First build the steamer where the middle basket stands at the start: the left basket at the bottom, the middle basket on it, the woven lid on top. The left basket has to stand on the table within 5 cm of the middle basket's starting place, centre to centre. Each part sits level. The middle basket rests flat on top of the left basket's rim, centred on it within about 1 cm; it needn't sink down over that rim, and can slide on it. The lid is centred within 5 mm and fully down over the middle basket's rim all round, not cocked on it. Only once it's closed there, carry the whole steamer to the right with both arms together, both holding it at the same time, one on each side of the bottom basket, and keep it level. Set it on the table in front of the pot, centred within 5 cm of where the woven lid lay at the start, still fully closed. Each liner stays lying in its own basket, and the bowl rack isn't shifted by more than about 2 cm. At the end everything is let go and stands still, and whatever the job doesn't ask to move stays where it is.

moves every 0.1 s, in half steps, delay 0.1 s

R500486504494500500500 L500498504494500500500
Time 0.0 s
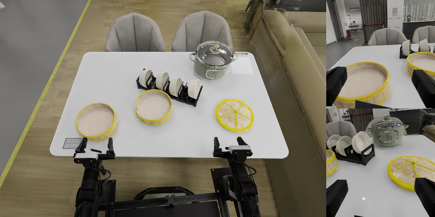C558 R567686325497521598600505502089 L424679321498501600599511502090

R499474509487500501500 L499498507487498501500
R497448525478500498492 L496494517476498499492
R495416541475498497492 L497484523471498499492
R495414541481498497500 L497478523476498499500
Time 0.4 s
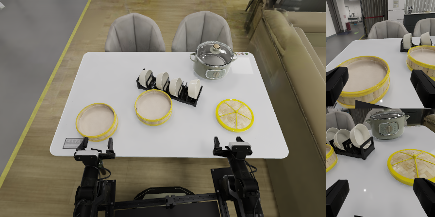C558 R567684327496535594600507501082 L423681322497514599599511501083

R492422553480496499494 L494480526476496499494
R487434564476496499494 L491484530474494500494
R486436571476496499500 L489484531476494499500
R478442576478494500493 L483486533475490497494
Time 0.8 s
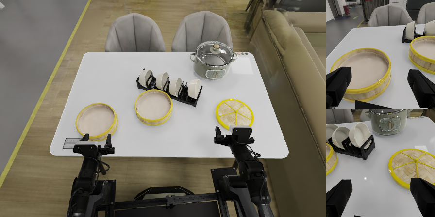C558 R565675336495549587600507502077 L423680326495530595599511501077

R470452579479494502494 L477490533477488497494
R465458582477494503500 L471492534477484497500
R458466580479494502494 L466494533478484494495
R452474578481494501494 L462496533478482494495
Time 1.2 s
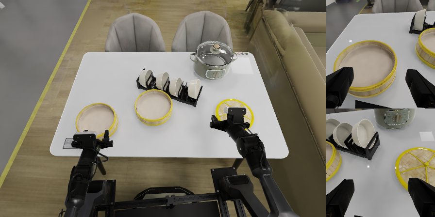C558 R560673348491563578599510503069 L419681331488545589599511508070

R451478575483496501500 L462498533478482494500
R447482572486496497500 L459500532480482493494
R444484569488498496500 L456502529480480493495
R442488565490498496500 L453502528480480493500
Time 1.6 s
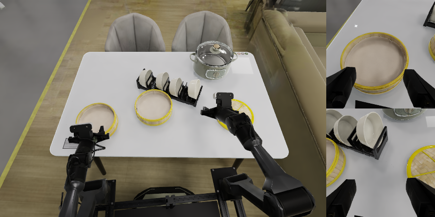C558 R551676360489573567599510504066 L412683336481557580598509517063

R442490559492498497492 L450504525481480491495
R440490553494498496492 L447506524483478490495
R438490549494498496500 L448508521483480490500
R437490546496500495500 L445512519482478488495
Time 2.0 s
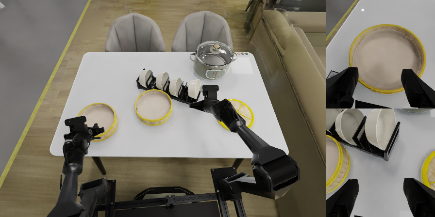C558 R540682369490580559599510504059 L404688340476569568596507527058

R435490542498500494500 L443512515484478487495
R435490538500500494500 L443512513484478487500
R436490533503502492493 L443514509486478488500
R436488529503502492493 L444514506488478488500
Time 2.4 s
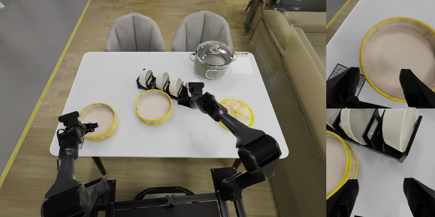C558 R529688375491584554600508504057 L396692342473577558593505537054

R435486527506502493500 L444514501488478488500
R442480522508502492500 L457506501491482489494
R451472518508502494500 L471498499494488492494
R462464513511502495500 L482492499498492494500
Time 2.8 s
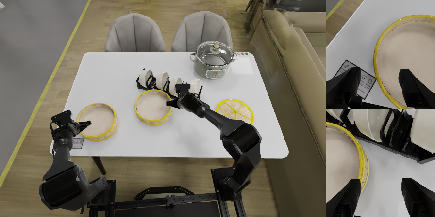C558 R515697378495586551600504503052 L386697342472583548588502548049

R472456511511502495500 L488488498500494496500
R481450512511502495500 L491486499500496496500
R492444512512502497500 L495484498
R496440510512502497500 L499482498
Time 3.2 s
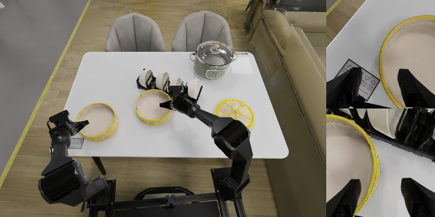C558 R509701379496587550600503503052 L384698342472584546586501550048

R498438510514502496500 L502482499
R498438510514502496500 L504480498
R498438510514502496500 L504480498
R498438510514500496500 L504480498
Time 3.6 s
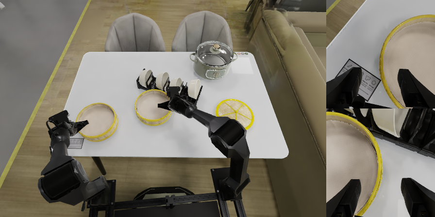C558 R507703379497587550600502503052 L384698342472585546586501550048

R498436512514500496500 L502480499
R503432512514502496500 L502484499
R507428512513502499500 L502490499
R511426511513502499500 L500496500
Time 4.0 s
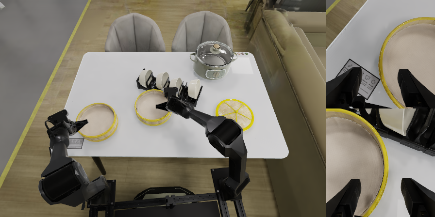C558 R505704379497587550600502504052 L384696342473584547586500550048

R513426510513502499500
R513426510513502499500
R513426510513502499500
R512432508513502499500
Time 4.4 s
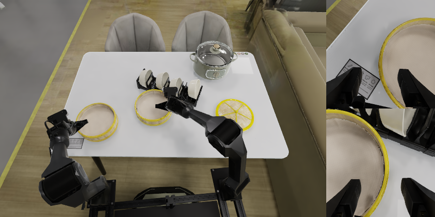C558 R505702379498586551600501503052 L384696342473584547586500550048

R509446505511500500500
R505468502506500500500
R502488499
hold
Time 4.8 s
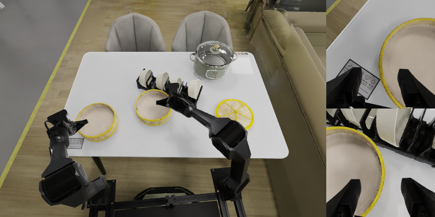C558 R507695380498584554600501502052 L384696342473584547586500550048

hold
hold
R500514506500500500491 L498512505500500500494
R501528513500500500491 L496524510500500500494
R502546521500500500485 L491540521500500500487
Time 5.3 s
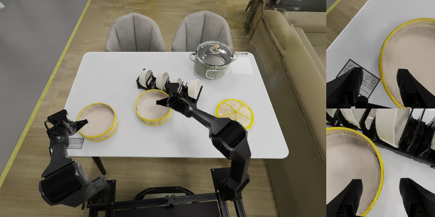C558 R507695381498583555600501503044 L384696343472584547586500551043

R503566529498500501488 L489554526500500500489
R506570526497500499492 L489554522500500500492
R507562521 L494548518
R503550518 L498538516
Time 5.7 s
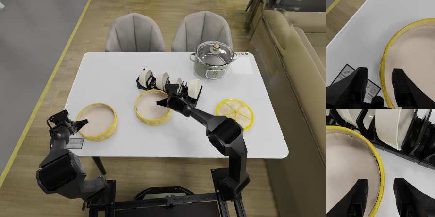C558 R507703384498583555600500503032 L381703346472584547586500552031

R503544518 L499534513
R503534512498502501469 L501524508500502500470
R503522507499502503469 L504516505500502500470
R502514506499502503483 L505510502500502500484
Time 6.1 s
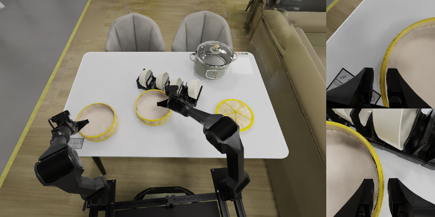C558 R507707386499583555600499503007 L381706348472584547586500551007

R502512504499502503494 L506510500498502501494
R502512504499502503494 L506510500500500500494
R502512504499502503494 L506510500500500500494
R502512504 L506508498
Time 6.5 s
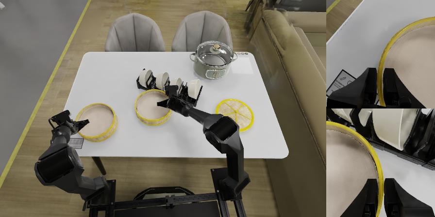C558 R507707386498583555600500504007 L381706348472583548587501550007

R501510502 L506508498
R500498496 L505498496
R498488490 L505486496
R496472486 L505472496
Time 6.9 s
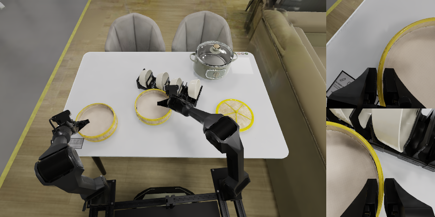C558 R507707387498583556600501503007 L381706348471583548587501550007

R495458483 L505458496
R495460483 L502458499
R494462490 L498464505
R491464495 L493466509508500503494
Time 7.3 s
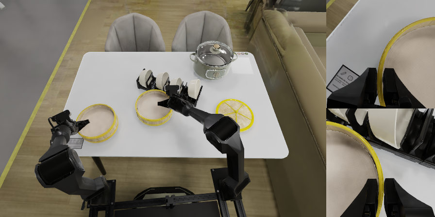C558 R508706385500585553600499501007 L382705346474586544587501550007

R490464496506498504494 L494468511509498505494
R490464498506498504494 L494468511509500505494
R490466498505498502494 L492468512508498503494
R493470499 L493474509506500504494
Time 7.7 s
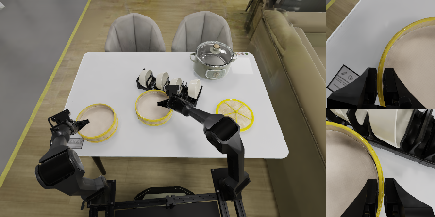C558 R508705385500584554600499502007 L382703347473585546586501550007

R494478500 L496484506
R494484502 L498494501
R497492503 L498498501
R499496503
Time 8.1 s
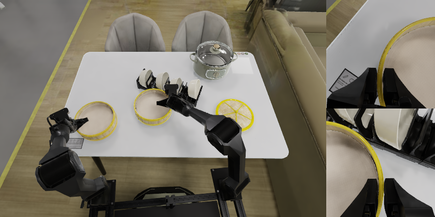C558 R507702384499584555600500503007 L381701348472584547587501550007

hold
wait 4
R502486488500498500494 L516498508500506500494
R502468478 L536496518500512500494
R517452463502494499494 L560496529500520500494
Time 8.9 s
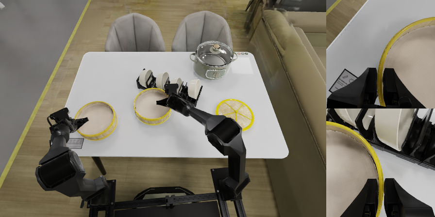C558 R507699384498583556600500503007 L383701349473584548588501548007

R531448455502492499494 L574494537501526502494
R539450449501490497494 L581492540501528502494
R555462455498488496494 L581492540501530502494
R570472465498488496494 L581492540501530502494
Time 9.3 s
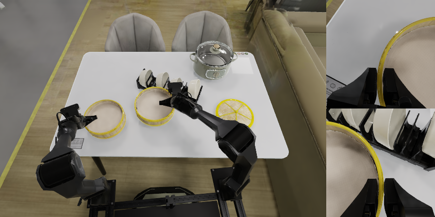C558 R512688377495582558600500508007 L395700355480583551594501535007

R578480470497488497494 L581494540501532502494
R557492481497490499494 L559498528501524502494
R551492483497488499494 L561500527498524501494
R553490482498488501494 L567504531498526501494
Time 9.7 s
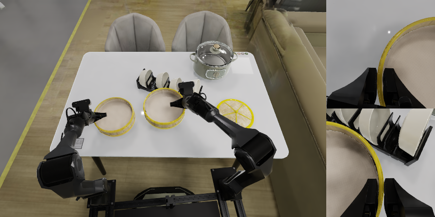C558 R524683372494582557599498514007 L405699360487583555598502521007

R564488478498486501494 L580502536498530501494
R542498487498490501494 L558504526500522500494
R525504492498492501494 L558504526500518500494
R517510495497494503494 L566504529499516498494
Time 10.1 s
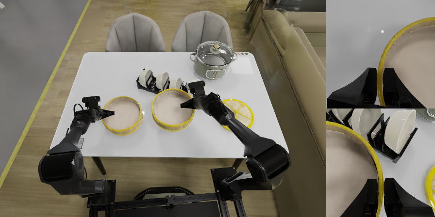C558 R533678369491582557598497520007 L415698365494583556600503508007

R521512493497494503494 L581502538500518500494
R516516496497496503494 L561502527500514500494
R503520501 L563502526498514501494
R494522507 L568504528498516501494
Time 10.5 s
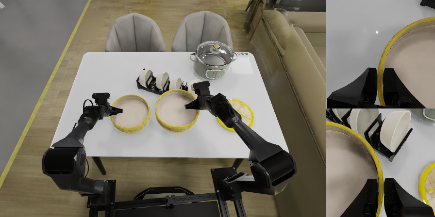C558 R537676367489581557597496523007 L426698370498583556600502499007

R490524508495500504494 L581502534500520500494
R490524508495500504494 L562502524500516500494
R490522508495502504494 L564502523500516500494
R490522508 L569500526500518500494
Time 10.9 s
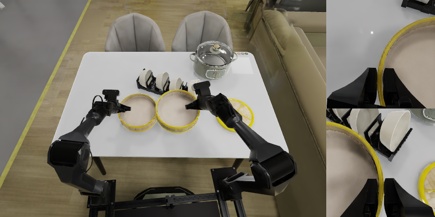C558 R537676367489581557597497523007 L437699375504583556599502490007

R494518507 L582500531500520500494
R495514504 L564498523502516499494
R498506501 L564502523502518499494
L569506526503520501494
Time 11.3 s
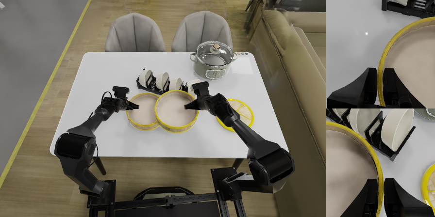C558 R536679368489582556597498523007 L446700379509583555598502482007

L566504524503520501494
L552514515502514499494
L532526510502508499494
L520520507
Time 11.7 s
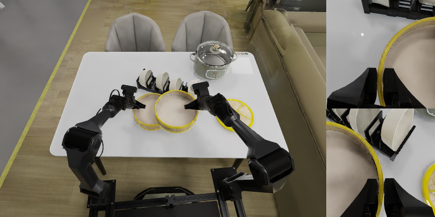C558 R536679368489582556597498522007 L455705383513584553596502473007

L514508507506504498494
L510498502506502498530
L506498498504502500530
L505500496502502499521
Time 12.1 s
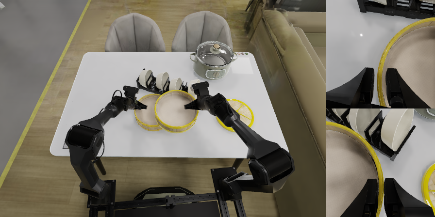C558 R536679368489582556597498522007 L456706384514583554596501474032

L503504492
L499490483
L497476473499506503500
L490458454501508502510
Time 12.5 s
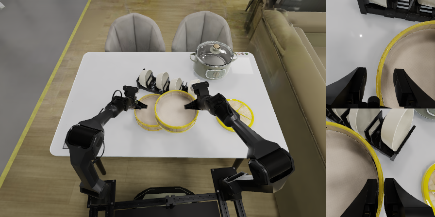C558 R536679368489582556597498522007 L457704384514582555597501474035

L485446437503512501510
L484456442501512502505
L478466436506520500511
L472474427511528495511
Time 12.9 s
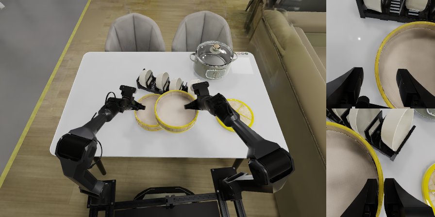C558 R536679368489582556597498522007 L455695376518580557595500469050

L477486438511524495506
R485500511500494500494 L478482442515526494512
R470502521500490500494 L476478436518528492511
R470500521500490500494 L479486444515526494506
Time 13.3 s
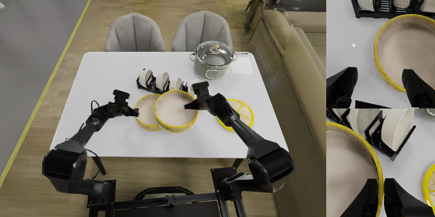C558 R535679369488582555597499523007 L450690367530574560590499456065

R455500532502486499494 L486490445510526494511
R440498542502482499494 L491494441507526491511
R426496552504478498494 L491494432507528491506
R446496537503484501494 L502500447502524490500
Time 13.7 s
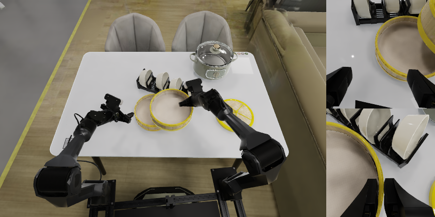C558 R527680375484583554595499531007 L445686360538567564585503447076

R447494535503484501494 L506500448502524488510
R440494538503482501494 L506498446503526486510
R432490545504478500494 L505496439504528483505
R445490534504482500494 L515498448502526484500
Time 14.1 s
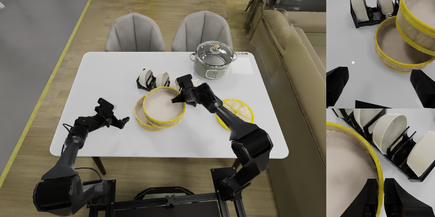C558 R517682382479583552592499540007 L440683354543563565580507441086

R452492526503484501494 L521500457499522483500
R459492521503488501494 L523502462497520482500
R461490521503490503494 L525502466497518482500
R468486516505490502494 L528502469496516480500
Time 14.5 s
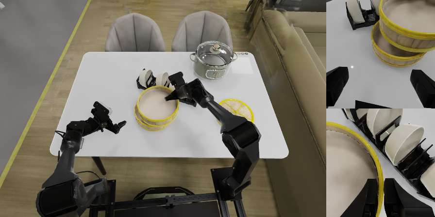C558 R510685387476583550589498546007 L438682350547561564576508436086

R476482510505492502494 L530504473496514480500
R479480507505494502494 L532504478494514481500
R483480505504496505494 L532506483494512481500
R483480505504496505494 L532504484494512481500
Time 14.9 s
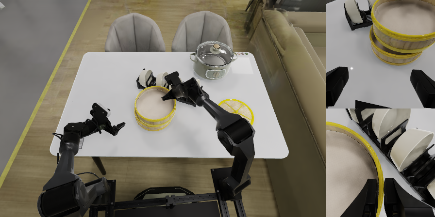C558 R507686388475583549587498549007 L438682349548561563575509435086

R483480505504496505494 L532504484494510481500
R481480506506496504494 L532506484494510481500
R483478505506496504494 L529506486493510483500
R486474504506498504494 L520504490495508487500
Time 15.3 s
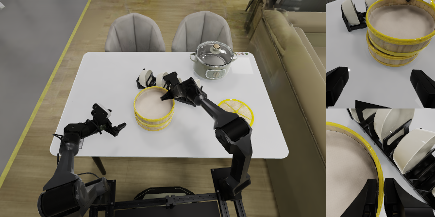C558 R505689389474584548587498550007 L440682348552559562574505433086

R490468502506498504494 L512504493495504493500
R494466500506498504494 L507502495
R496466500506498504494 L504502498
R497468499506498504494
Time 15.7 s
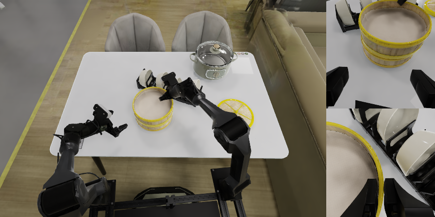C558 R504689389474584548586498551007 L441682347555558560573502432086

R499468498506500504494
R499470498506500504494
R499472498506500504494
R500480500
R498490501
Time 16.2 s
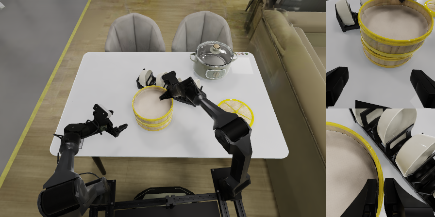C558 R504685389473582550586498551007 L441682347555558560573502432086

hold
hold
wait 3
R500512504
R499522509
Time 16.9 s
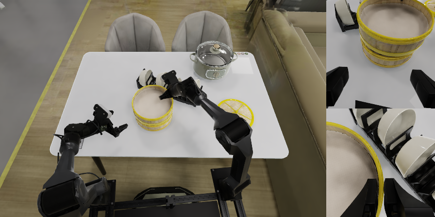C558 R503685389472582550586498551007 L442682347555558560573501432086

R501530508499500498494
R503538507
R504538505
R505534502
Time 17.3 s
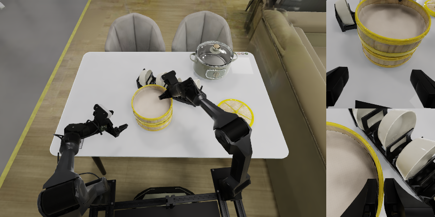C558 R503687390471581551586498551007 L442682347555558560573501432086

R505526502498500496528
R505524502498500496528
R511508491496500495522
R521494476493500494505
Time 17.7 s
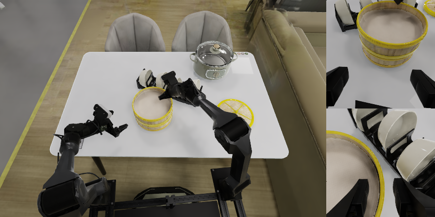C558 R502687391470580553586499550034 L442682347555558560573501432086

R546486466492504492500
R569486458490510491500
R575498462488514492500
R587516470485518491500
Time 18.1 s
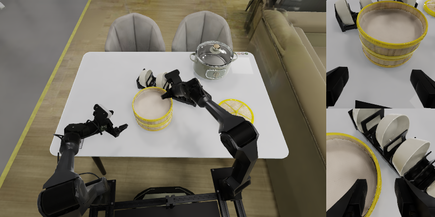C558 R508679386471579554588500547035 L442682347555558560573501432086

R595530478485522491500
R605540481485524489500
R581542486486518488500
R581542486486518488500
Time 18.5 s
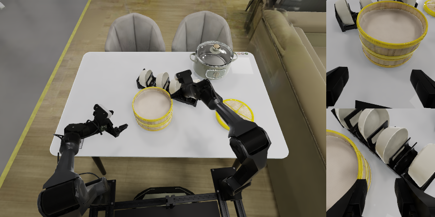C558 R521678384478581555594502535035 L442682347555558560573501432086

R586542484487518490500
R603544481487522490500
R581540486487516490500
R579542487487518490500
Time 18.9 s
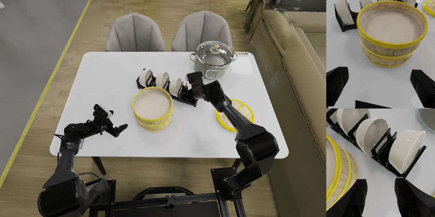C558 R532678382483582555597502526035 L442682347555558560573501432086

R583546487487518490500
R599550483485522491500
R579548487485516491500
R576550486485516491500
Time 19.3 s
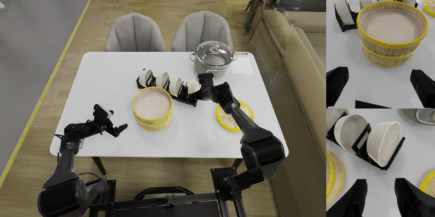C558 R545679381490582556599503513035 L442682347555558560573501432086

R582552483485518491500
R596558482485520491500
R576554484486516493500
R576556484488514492500
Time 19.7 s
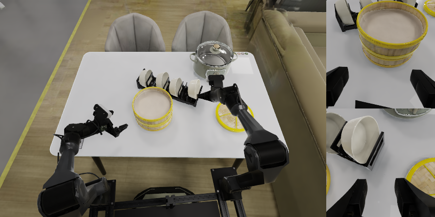C558 R557682379496583556600503502035 L442682347555558560573501432086

R579558482488514492500
R594562481491518493500
R573558483488512492500
R571558484489512494500
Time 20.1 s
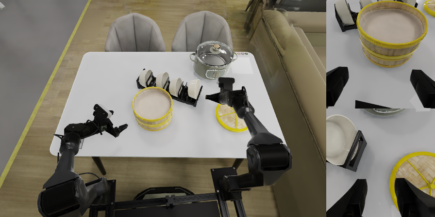C558 R569684378503582557600503492035 L442682347555558560573501432086

R575562482489512494500
R589568478489514494500
R568562481487510495500
R561560481488510496500
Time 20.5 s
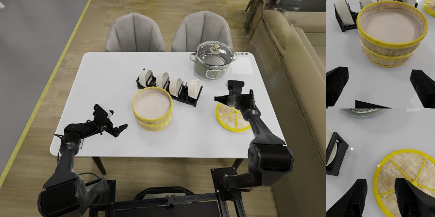C558 R580688377509581558599501483035 L442682347555558560573501432086

R559562480488510496500
R559566480487510499500
R553566480485508500500
R542564482485506500500
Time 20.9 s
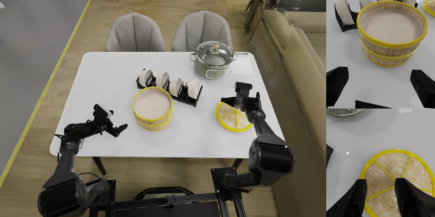C558 R589689376513579559597501476035 L442682347555558560573501432086

R530564483482504499500
R524564484482502499500
R521562483483502501500
R523564482483502501500
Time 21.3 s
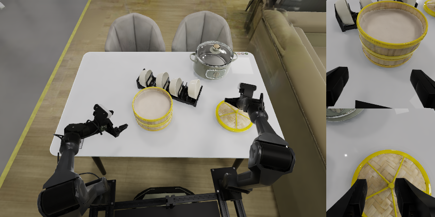C558 R593690375515579559596501473035 L442682347555558560573501432086

R523564482483502501500
R521562483483502501500
R519562483483502501500
R515560483483500501500
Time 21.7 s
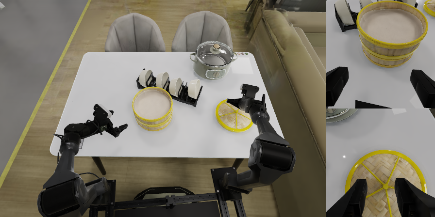C558 R596691375517579559596501471035 L442682347555558560573501432086

R511558485481498501500
R506556484481498501500
R503556486481498501500
R503554486481498501500
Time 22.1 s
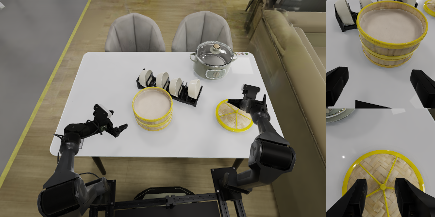C558 R597692375517579559596501471035 L442682347555558560573501432086

R503554486482498503500
R503544486486498502500
R501528487489498500500
R498516490494500500500
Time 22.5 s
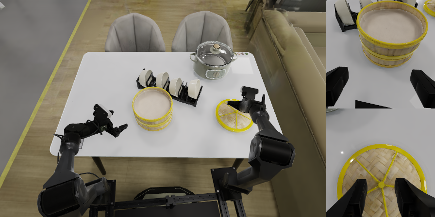C558 R597698374516582554596500471035 L442682347555558560573501432086

R498508494
R498504496
hold
hold
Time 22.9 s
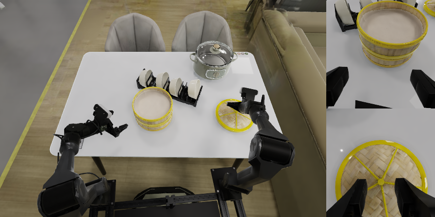C558 R597699373516583553596499471035 L442682347555558560573501432086

hold
hold
R499512503
R500526504
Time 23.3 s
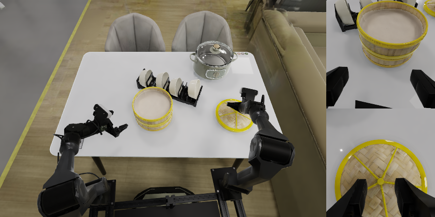C558 R597699373516583553596499471035 L442682347555558560573501432086

R501544508500500500491
R504552514502500499491
R504542514504500498493
R504530514
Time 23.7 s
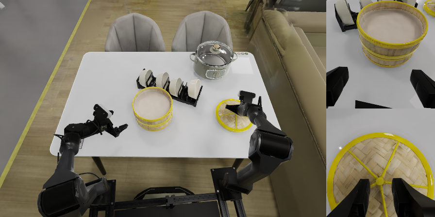C558 R597708373516585551596499471026 L442682347555558560573501432086

R503518512506498500500
R503514512
R500506511504498498475
R501500508504500498475
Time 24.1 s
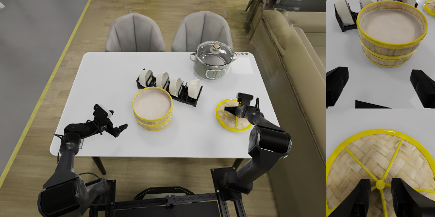C558 R597711374516584552596499472012 L442682347555558560573501432086

R502500504502502499489
R502500504502500499489
R502500504502500499489
hold
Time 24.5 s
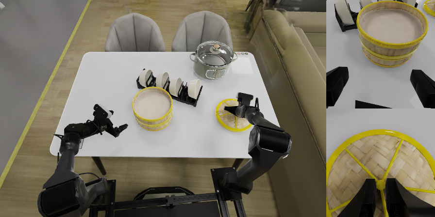C558 R597711374516584552596499471011 L442682347555558560573501432086

hold
R499476503
R496454502
R464432491503488501490
R433412480504478500490
R418410480506474500490
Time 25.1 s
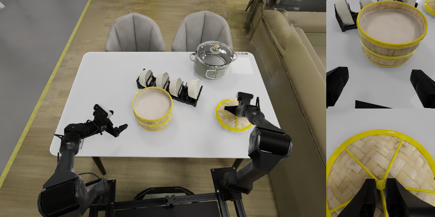C558 R593705373514584552597499476011 L442682347555558560573501432086

R417424476504474500490
R421440472503476501490
R446460479501484502490
R448460478501484502490
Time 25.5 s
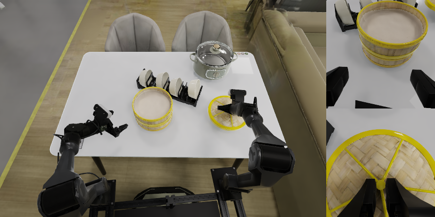C558 R581696370506584555600499491011 L442682347555558560573501432086

R441454477503482501490
R428446473503478501490
R447458481503484501490
R447458481501486502490
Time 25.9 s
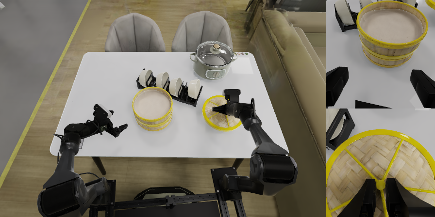C558 R571690366500584555600499502011 L442682347555558560573501432086

R442452481501484502490
R431442479503480503490
R451452486503486503490
R449454487503486501490
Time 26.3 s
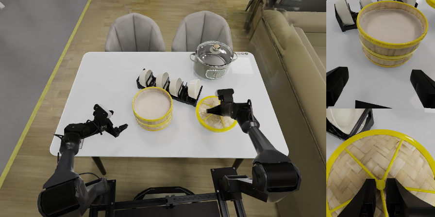C558 R561685363494584554599499512011 L442682347555558560573501432086

R441452483503484501490
R427444480503478501490
R449454487503486501490
R447458492503486501490
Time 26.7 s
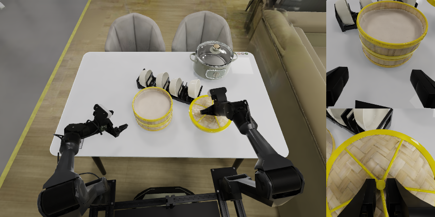C558 R551679360488584553597499523011 L442682347555558560573501432086

R438460496503484501490
R423456497503480501490
R444468500503486501490
R443478509501488502490
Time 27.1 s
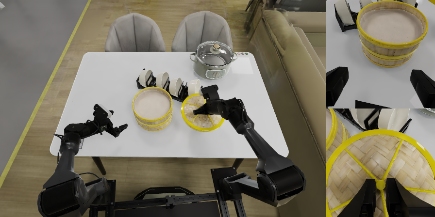C558 R541674359482583553594499533011 L442682347555558560573501432086

R435484516498488501490
R420482522500484500490
R442484517500488500490
R443484519500490500490
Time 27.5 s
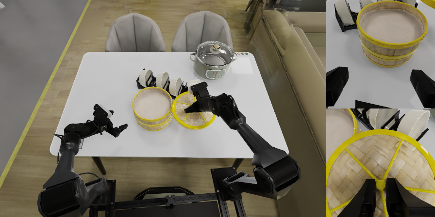C558 R530673362478583551591500540011 L442682347555558560573501432086

R436484524500488500490
R422482530503486501490
R442482522503490501490
R444480521503490501490
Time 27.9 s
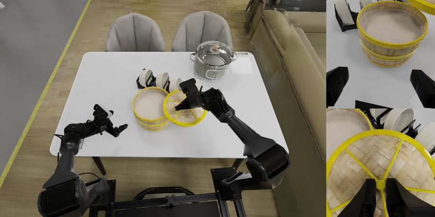C558 R519672366474584548588500547011 L442682347555558560573501432086

R436478522503488501490
R425474527503486501490
R443476519503488503490
R444474517503488503490
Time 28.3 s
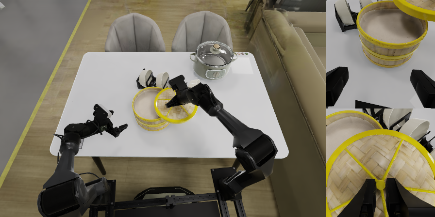C558 R508672370472584546585499553011 L442682347555558560573501432086

R437470520503486503490
R421466524503484503490
R441468514503488503490
R446468510504490505490
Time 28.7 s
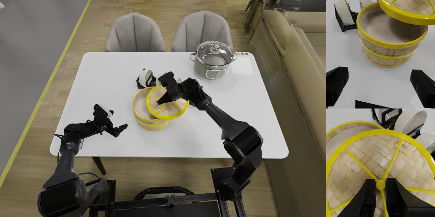C558 R497672375469584544581498559011 L442682347555558560573501432086

R449466508504492505490
R449462513504492505490
R456462509504492505490
R465460504504494505490
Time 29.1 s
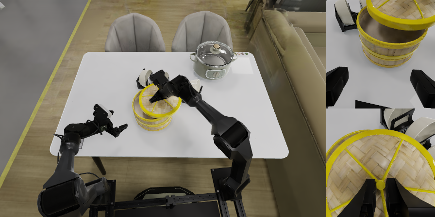C558 R489673378468585543578498562011 L442682347555558560573501432086

R476458499505496507490
R480456499505496507490
R484456498505498507490
R484454498505498507490
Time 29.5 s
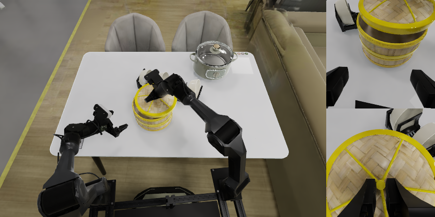C558 R485674379467585542577498564011 L442682347555558560573501432086

R486454497505496507490
R484452498505496507490
R485452495505496507490
R491452493506498508490
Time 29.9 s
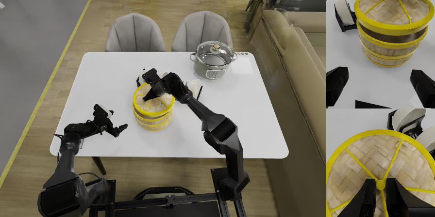C558 R482674380467585541576498565011 L442682347555558560573501432086

R496452491506498508490
R499450492506500508490
R499450492506500508490
R501450491506500508490
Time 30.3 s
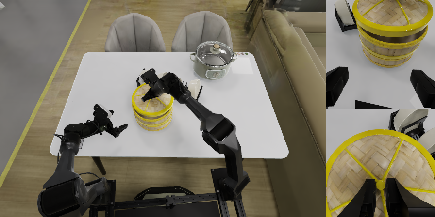C558 R482674380467585540576499565011 L442682347555558560573501432086

R501448491506500508490
R501452493505500507490
R501458493505500507490
R502474495
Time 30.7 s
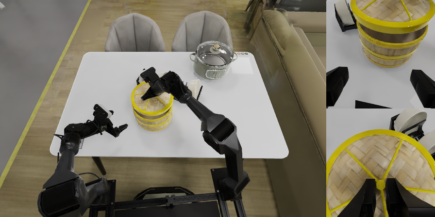C558 R482669379465584542576499565011 L442682347555558560573501432086

R501492497
hold
R500508500
R500508500
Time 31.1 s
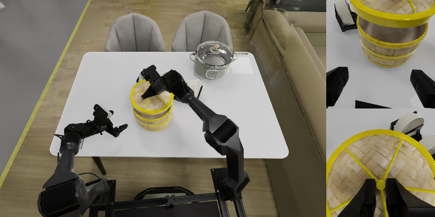C558 R482667379464583543576500565011 L442682347555558560573501432086

R501506502
R499504503
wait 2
R499518498
R500534494
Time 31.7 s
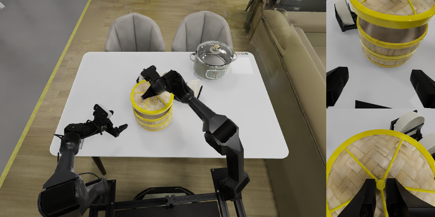C558 R482669379464583542576500565011 L442682347555558560573501432086

R499542492
R499536492
R498524494
R498512496
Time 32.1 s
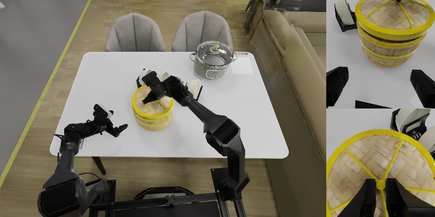C558 R482677377465584541576500565011 L442682347555558560573501432086

R497508499
R500508500
R500510500
R501506502
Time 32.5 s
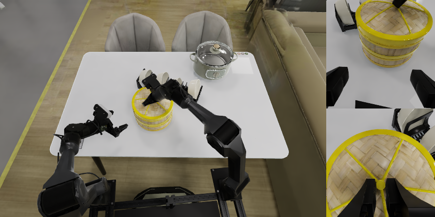C558 R481679377463583542576501565011 L442682347555558560573501432086

R501508502
R501514502
R501518502
R501518502
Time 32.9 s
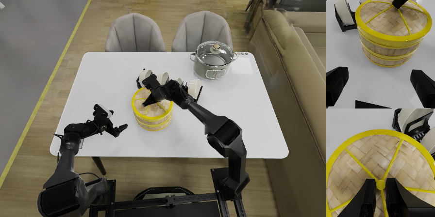C558 R481679377463583542576501565011 L442682347555558560573501432086

R501518502
R503516501
R503516501
R503514501
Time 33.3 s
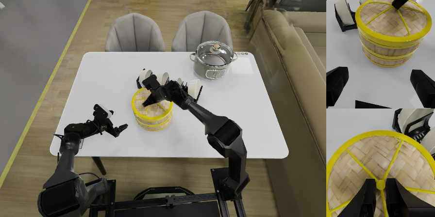C558 R481679377462582543576501565011 L442682347555558560573501432086

R503514501
R503514501
R502512499
R500486500502500499519
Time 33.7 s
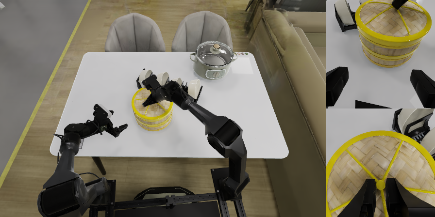C558 R481679377462582543576501565011 L442682347555558560573502432086

R499458503503500503519
R499450503501502508518
R498444501499506513505
R503436497495512526509
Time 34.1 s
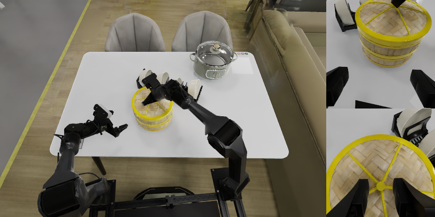C558 R481676378461581544576501565032 L442682347555558560573502432086

R507422497493518535507
R521426498489524541505
R530442499486530540500
R540468498484532539500
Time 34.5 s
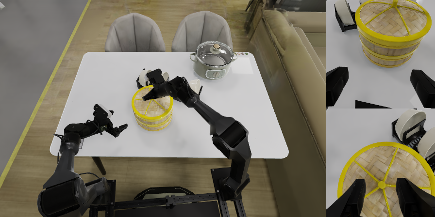C558 R484669377454577545582518555040 L442682347555558560573502432086

R545482499483534537500
R548488502482534536500
R548488502480536536500
R548488502481536538500
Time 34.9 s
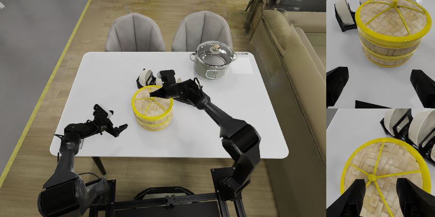C558 R493671377451574546586536535040 L442682347555558560573502432086

R548488502481536538500
R549490503483536537505
R547490504482536536505
R545494505480536536500
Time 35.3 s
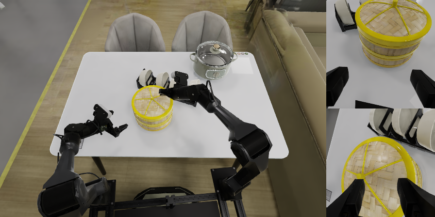C558 R502672376448570549584553512044 L442682347555558560573502432086

R545496503480536536500
R541500505480536536500
R538504504480536536500
R535508505480534536500
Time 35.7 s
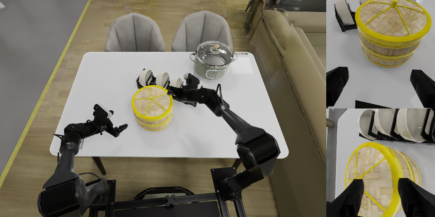C558 R510674376447567552574566490044 L442682347555558560573502432086

R532512504479534537500
R528518506478534535500
R526522505476534531500
R520530502474534530500 L499510509498506501500
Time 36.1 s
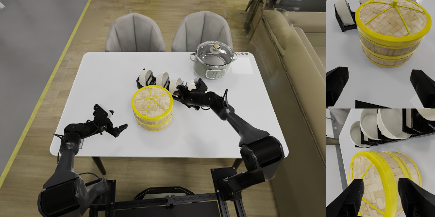C558 R516679376448565555559575468044 L442682347555558560573502432086

R518534501471534529500 L499522518497510503500
R512540502471532529500 L497540536496520510500
R505544502470530527500 L498552548495528515500
R499538503475522523500 L498542542497524514500
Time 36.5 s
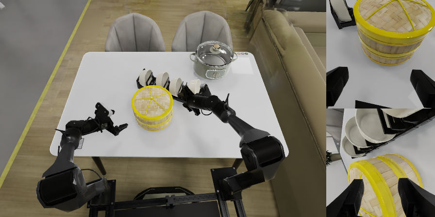C558 R520685376450565557541576449044 L441688352558562553567500426086

R496546502474520521500 L498546542497526514500
R496550502472522522500 L501550545498530516500
R496546500473518520500 L503546540498528516500
R494552500472522522500 L511548537498530516500
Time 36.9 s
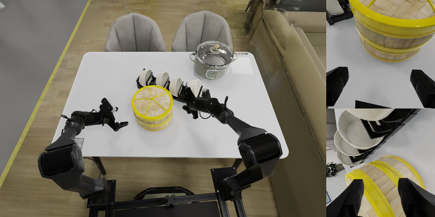C558 R521691377452567557526573437044 L441698361560568542556502417086

R493556499469524526500 L515552537496532517500
R487564499468526526500 L523552534497534514500
R480564498467524525500 L527548528498532512500
R471560497472516520500 L528534516501530508500
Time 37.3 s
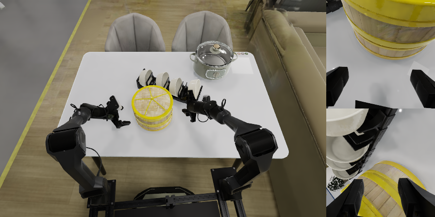C558 R522700378456570556508565425044 L444708367561574529543501410086

R465554495476508516500 L528522510502526506500
R463546494479502513500 L524512505502522506500
R463536494483498511500 L520504502503518503500
R466520497488496512500 L514494498503514503500
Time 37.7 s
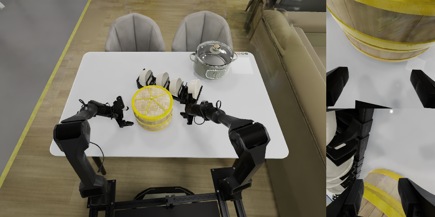C558 R521708377458574552500558418044 L447715370562576522534500406086

R464512497489494511500 L512490497505512502500
R464510497492494512500 L512488497505512502500
R464512497489494511500 L514488496503512503500
R466514497491494510500 L514488496503512503500
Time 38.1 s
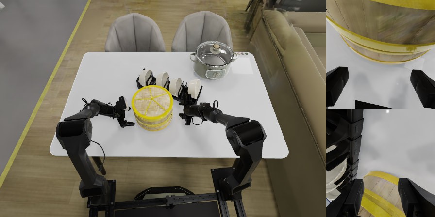C558 R519711378458575551498555417044 L449717371562576520530500405086

R466512497491494510500 L513488495503512501500
R465512495491492510500 L511488495504512500500
R468506496494492511500 L508484494504510500500
R471500497494492511500 L508480492504508500500
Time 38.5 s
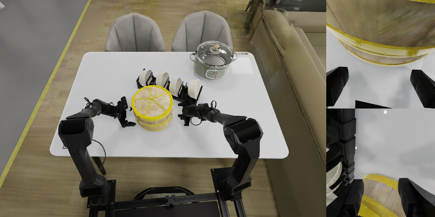C558 R518714378458576549497553415044 L450719371562577518528500404086

R472496496496492510500 L506476493504508500500
R472496494496492510500 L506476493504508500500
R474496494496492510500 L505476491504508500500
R474496494495490509500 L505476491504506500500
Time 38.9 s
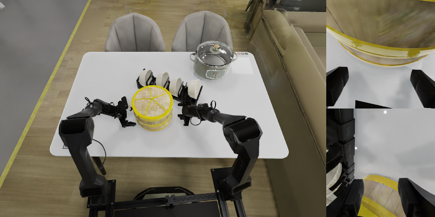C558 R518714378458576550496553415044 L450719371562577517527500404086

R475496493495490509500 L505478491504506500500
R480496493497492508500 L504482494
R488498492497496503500 L502490495
R494500496 L500496496
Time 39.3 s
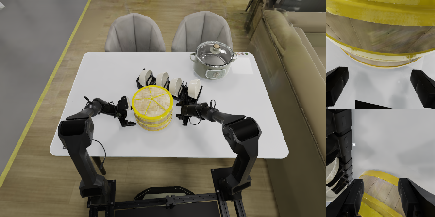C558 R515713378454575547498552414044 L451716371562576517525502403086

hold
hold
hold
hold
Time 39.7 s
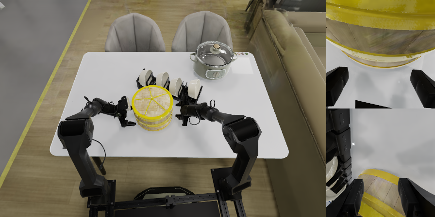C558 R515713378454575547497551414044 L451716370562576517524502403086

hold
hold
hold
R492510497 L505502502
R486520493 L510502502
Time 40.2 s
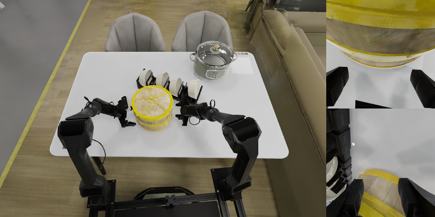C558 R515713377454575546497551414044 L451716370562577517524502403086

R484524494 L513502501
R487518495500500500500 L517500504
R490512496 L516500506
R489506494 L515500509499496498500
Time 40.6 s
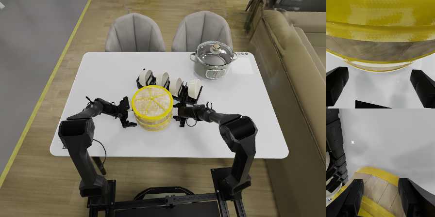C558 R511716376452575546498551414044 L453716369563577515522501402086

R489502494499500503500 L515496509
R487498495500498504500 L514494507500498496500
R482496492500496504500 L518492506
R483496490500496504500 L518492506
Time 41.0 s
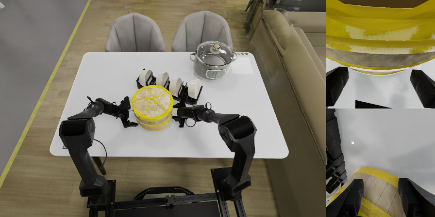C558 R511716377453575546498552414044 L454716370563576515523501403086

R483496490498496505500 L517492504
R483496490498496505500 L517492504
R483496490498496505500 L517492504
R483496490498496505500 L517492504
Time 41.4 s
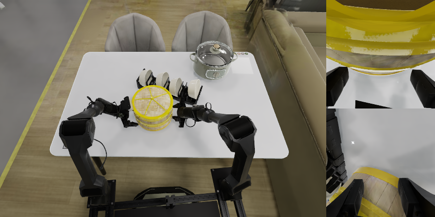C558 R511716377453575546498552414044 L454716370563576516523501403086

R483496490498496505500 L517492504
R483496490498496505500 L516492502
R485496491500496504500 L513494501
R485496491 L513494501
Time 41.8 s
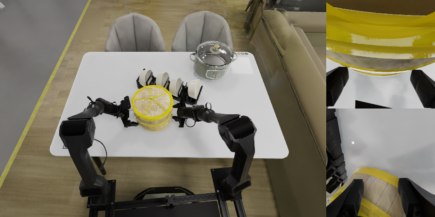C558 R511716377453575547498552414044 L454716370562576516525501403086

R485496491 L513494501
R485496491 L513494499
R485496491 L513494499
R472492484497490508495 L517492493498504494500
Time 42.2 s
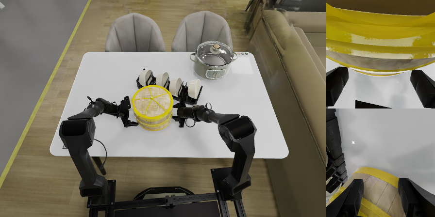C558 R511716377453575547498552415044 L454716370562576516525501403086

R462486477496486510495 L521490489496506491500
R454484473496484512500 L524490486496508491500
R449480471496482512500 L525490483495508489500
R446478468497480514500 L529488481495508489494
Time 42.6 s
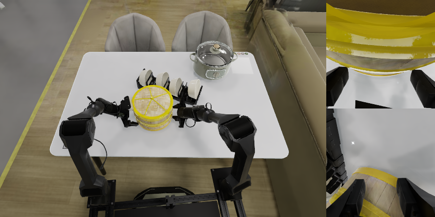C558 R511716377453575546497551414040 L454716370563576517525501403086

R441474468498478516500 L533484480495510487494
R437470468500476515500 L537484480495510487500
R433468465501476517500 L541482479494510485500
R428464463499474518500 L545480477494512485500
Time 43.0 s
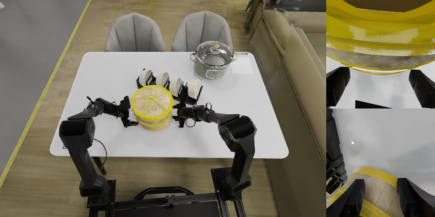C558 R511716376452575546496551414040 L454716370563576517525501403082

R428464463499474518500 L545478477494512485500
R428464463499474518500 L545478477494512485500
R428464463499474518500 L545480477494512485500
R428466463499474518500 L545480477494512485500
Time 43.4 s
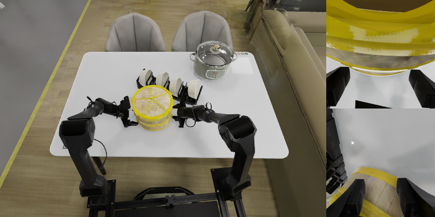C558 R511716376452575546496550414040 L454716370563576517525501403082

R428464463501474517500 L545478477494512485500
R428464463501474517500 L545480477494512485500
R428466463501474517500 L545480477494512485500
R428464463501474517500 L545480477494512485500
R428464463501474517500 L545478477494512485500
R421456461500472522500 L552474470492514482500
R413448458500472526500 L561468464491516478500
R417442461501472523500 L560460467493516477500
R419436462500474522500 L559454469493516479500
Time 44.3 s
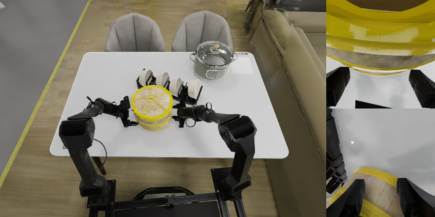C558 R511716376452575546496550414040 L454715370563576516525500403082

R425430464499476520500 L559448471494516481500
R430426466501478517500 L558444472494516481500
R431422470504478514500 L557444474495516483500
R435422473504480514500 L555446475495516483500
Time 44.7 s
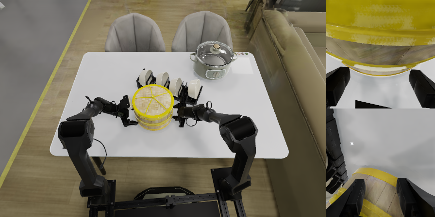C558 R511714376452576545495549413040 L455712370564575516525499403082

R432430472504478514500 L555454475496514484500
R431438470504478514500 L552462474496516484500
R431444470502478514500 L552468474496516484500
R431446470502478516500 L552470474496516484500
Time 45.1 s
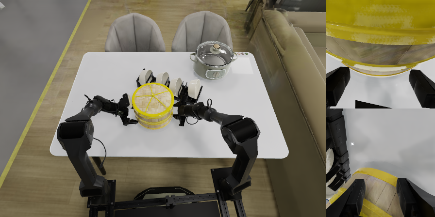C558 R511712376453576545495549413040 L455710370565575516525499403082

R432448472504478516500 L552472474496516484500
R432448472504478516500 L553472476496516484500
R432448472504478516500 L553470476496516484500
R432448472504480514500 L553470476496516484500
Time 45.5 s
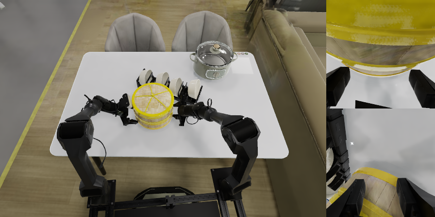C558 R511712376452576545495549413040 L455710370565575516525499403082

R432448472504480514500 L555470475496516484500
R440444464504478516500 L564466467496516484500
R446440459504478516500 L573462461496516484500
R464444444503476518500 L589466448495516483500
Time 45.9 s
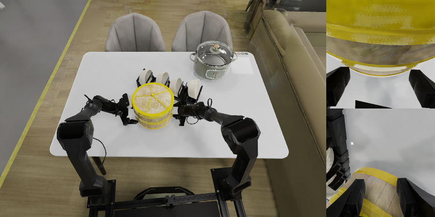C558 R512711376452575545495549413040 L455709369565574517525499403082

R478454431501474519500 L603472436495516483500
R494462422501474519500 L617476428495516483500
R500464422501476519500 L624474427497514482500
R491462430501476519500 L611472434497514482500
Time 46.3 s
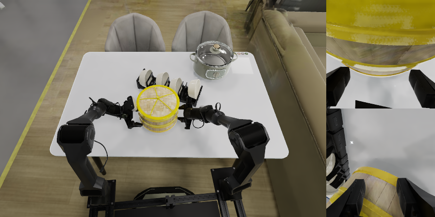C558 R521710369451575545495549413040 L464708363565574516525498403082

R492464434501476519500 L611470439497514482500
R496464432500476522500 L612468441499516483500
R501468430498476522500 L616468439499516483500
R507470432498476522500 L618466440499516481500
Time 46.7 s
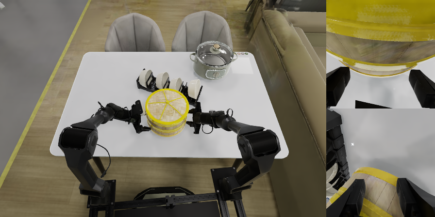C558 R532710363452575546494549413040 L475708357567572516525499403082

R509474433496476521500 L620464444499516481500
R510474435496476521500 L618464445499516483500
R511478437496476521500 L621464448499516483500
R513480438495476524500 L625464451501516482500
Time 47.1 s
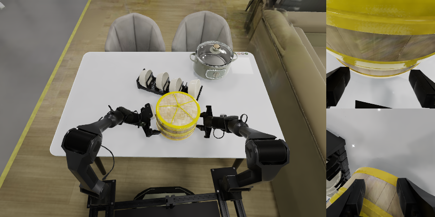C558 R543709358453575546493549413040 L487707353569571516524498403082

R510482440495476524500 L622464454501516482500
R509484444493476525500 L624462459503516481500
R509486449494476526500 L625462463503518481500
R508488451492478527500 L624458466505518481500
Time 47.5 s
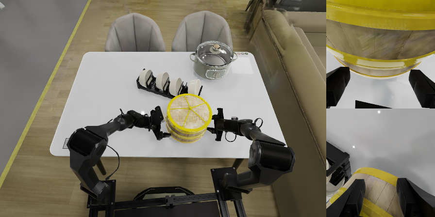C558 R558709354453575546493549413040 L502706348572568516524498403082

R507488458493478529500 L627454471507518480500
R506488463493478531500 L630452474507518480500
R503490466493478531500 L628450475507518480500
R501492471494478533500 L630446479509518479500
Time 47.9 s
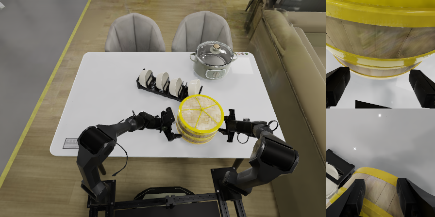C558 R572708353455575547493550414040 L516706348574565516523498403081

R501494476494478533500 L631442481508518477500
R495494478495478535500 L627440482510518476500
R496494484495478535500 L626436487510518476500
R496494491495478535500 L628432490512518478500
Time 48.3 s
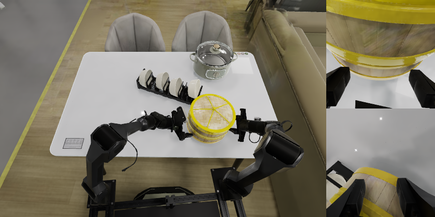C558 R586709354455575548492550414040 L529707350577562516522498403081

R491494493495478535500 L624430490512518478500
R488492496494478533500 L621426493515516479500
R486492504494478533500 L620424498515516479500
R479492502495480535500 L612422499518514480500
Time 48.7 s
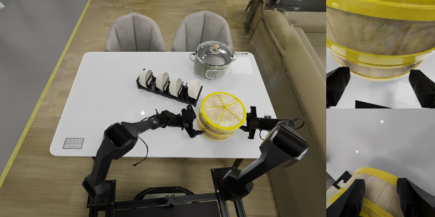C558 R600709358456576549493551414040 L543708354580558516522497403081

R479492507495480535500 L611416502517512478500
R481492512495480535500 L611410506519512477500
R464490506497480534500 L596408501518510480500
R457488507497480534500 L587404501518508480500
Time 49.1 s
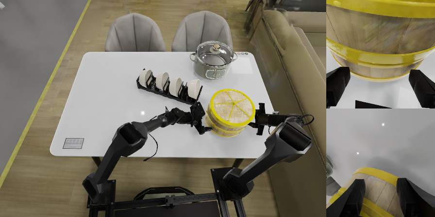C558 R611710363457576549492551415040 L555708359582554517522498402081

R456486509496480532500 L585398502518508480500
R447484507496480532500 L578396500517506478500
R435484501497480534500 L567394494518506480500
R423496491495478535500 L554404484518506482500
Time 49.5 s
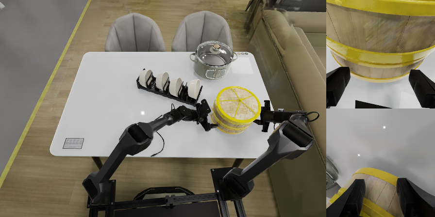C558 R618710367459576550492552415040 L561709363584552517521498402081

R414504486495478535500 L545414479516506482500
R409510484497478534500 L541420474517508484500
R407510484497478534500 L541422474517508484500
R406514483496478532500 L541436472516508487500
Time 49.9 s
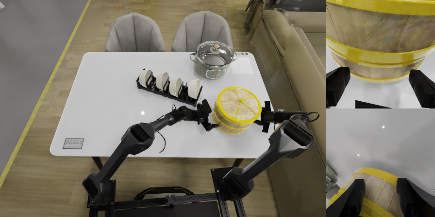C558 R619713367457576549491550414040 L562711363584552517521498402081

R405518481496478532500 L538448471515508489500
R427514485498482527500 L527454487516506491500
R449510491500486522500 L516458502517502493500
R476506495502492514500 L501462523518496497500
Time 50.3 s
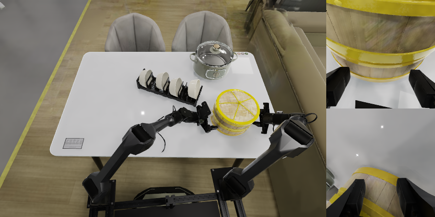C558 R619716367457576548492550414040 L562715363584552516520497402081

R504506498505498507500 L487470542518492501500
R527502497504502500500 L469470550518488501500
R552496496505506496500 L452468557516486502500
R566480497510512492500 L441470535511488506500
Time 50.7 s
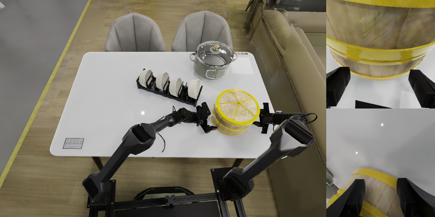C558 R621717367456576548494551414040 L561718362583554515519499402081

R571468494511514489500 L441464514508488508500
R552472494508512492500 L451456518509488505500
R547452493511512489500 L447432520512488502500
R549432493515512485500 L439410519513486499500
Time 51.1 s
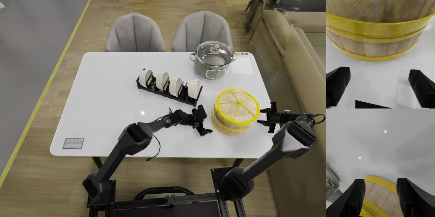C558 R629714367462576552494554416040 L554717358580558514519497402081

R547428493515512485500 L441406524514486496500
R543434495514512486500 L451412533516486496500
R528458495510508492500 L464436543516486498500
R519474494507508495500 L472458546513486499500
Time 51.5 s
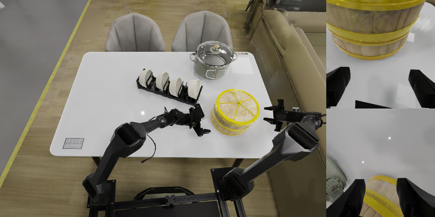C558 R634706367468576557496559419040 L550707355581557515520497402081

R516482496506508498500 L476468547513488499500
R516484496506508498500 L478472546513488499500
R516484496506508498500 L477472544513488501500
R516484496506508498500 L477472544511488500500
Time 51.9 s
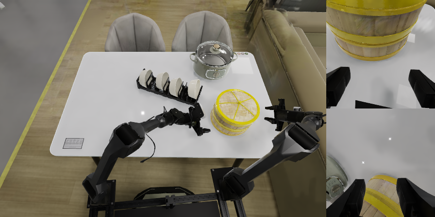C558 R634705367469576557496559419040 L549706356581557516521498402081

R512488497506506500500 L481476538511490500500
R507494501504506500500 L488484524506494500500
R503498501 L496492510
hold
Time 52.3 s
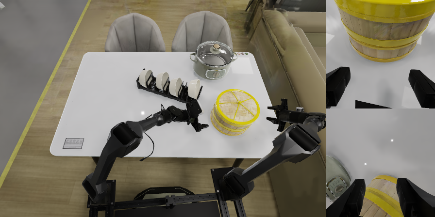C558 R635703366470575559494560420040 L546704360580556522525502403081

hold
hold
hold
hold
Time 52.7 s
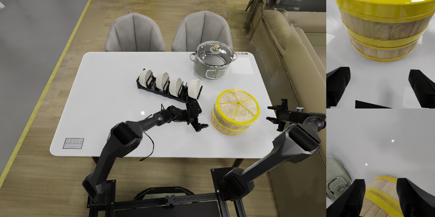C558 R635703366471575560493561421040 L546704361580556522525503403081

hold
hold
hold
hold
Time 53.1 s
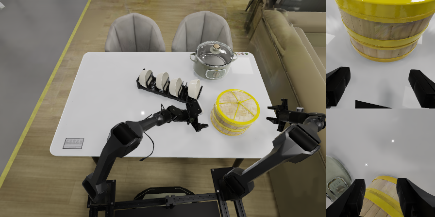C558 R636703366471575560493561421040 L546704361580556522525503403081

hold
hold
hold
hold
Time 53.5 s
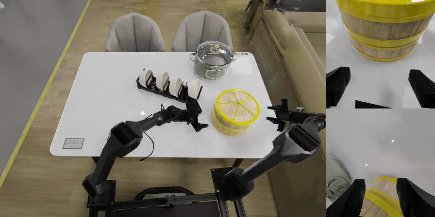C558 R636703366471575560493561421040 L546704361580556522525503403081

hold
hold
hold
hold
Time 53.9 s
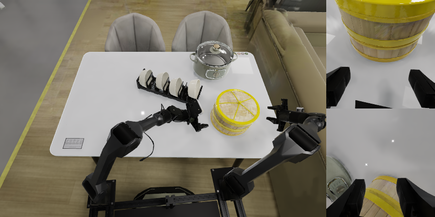C558 R636703366471575560493561421040 L546704361580556522525503403081

done
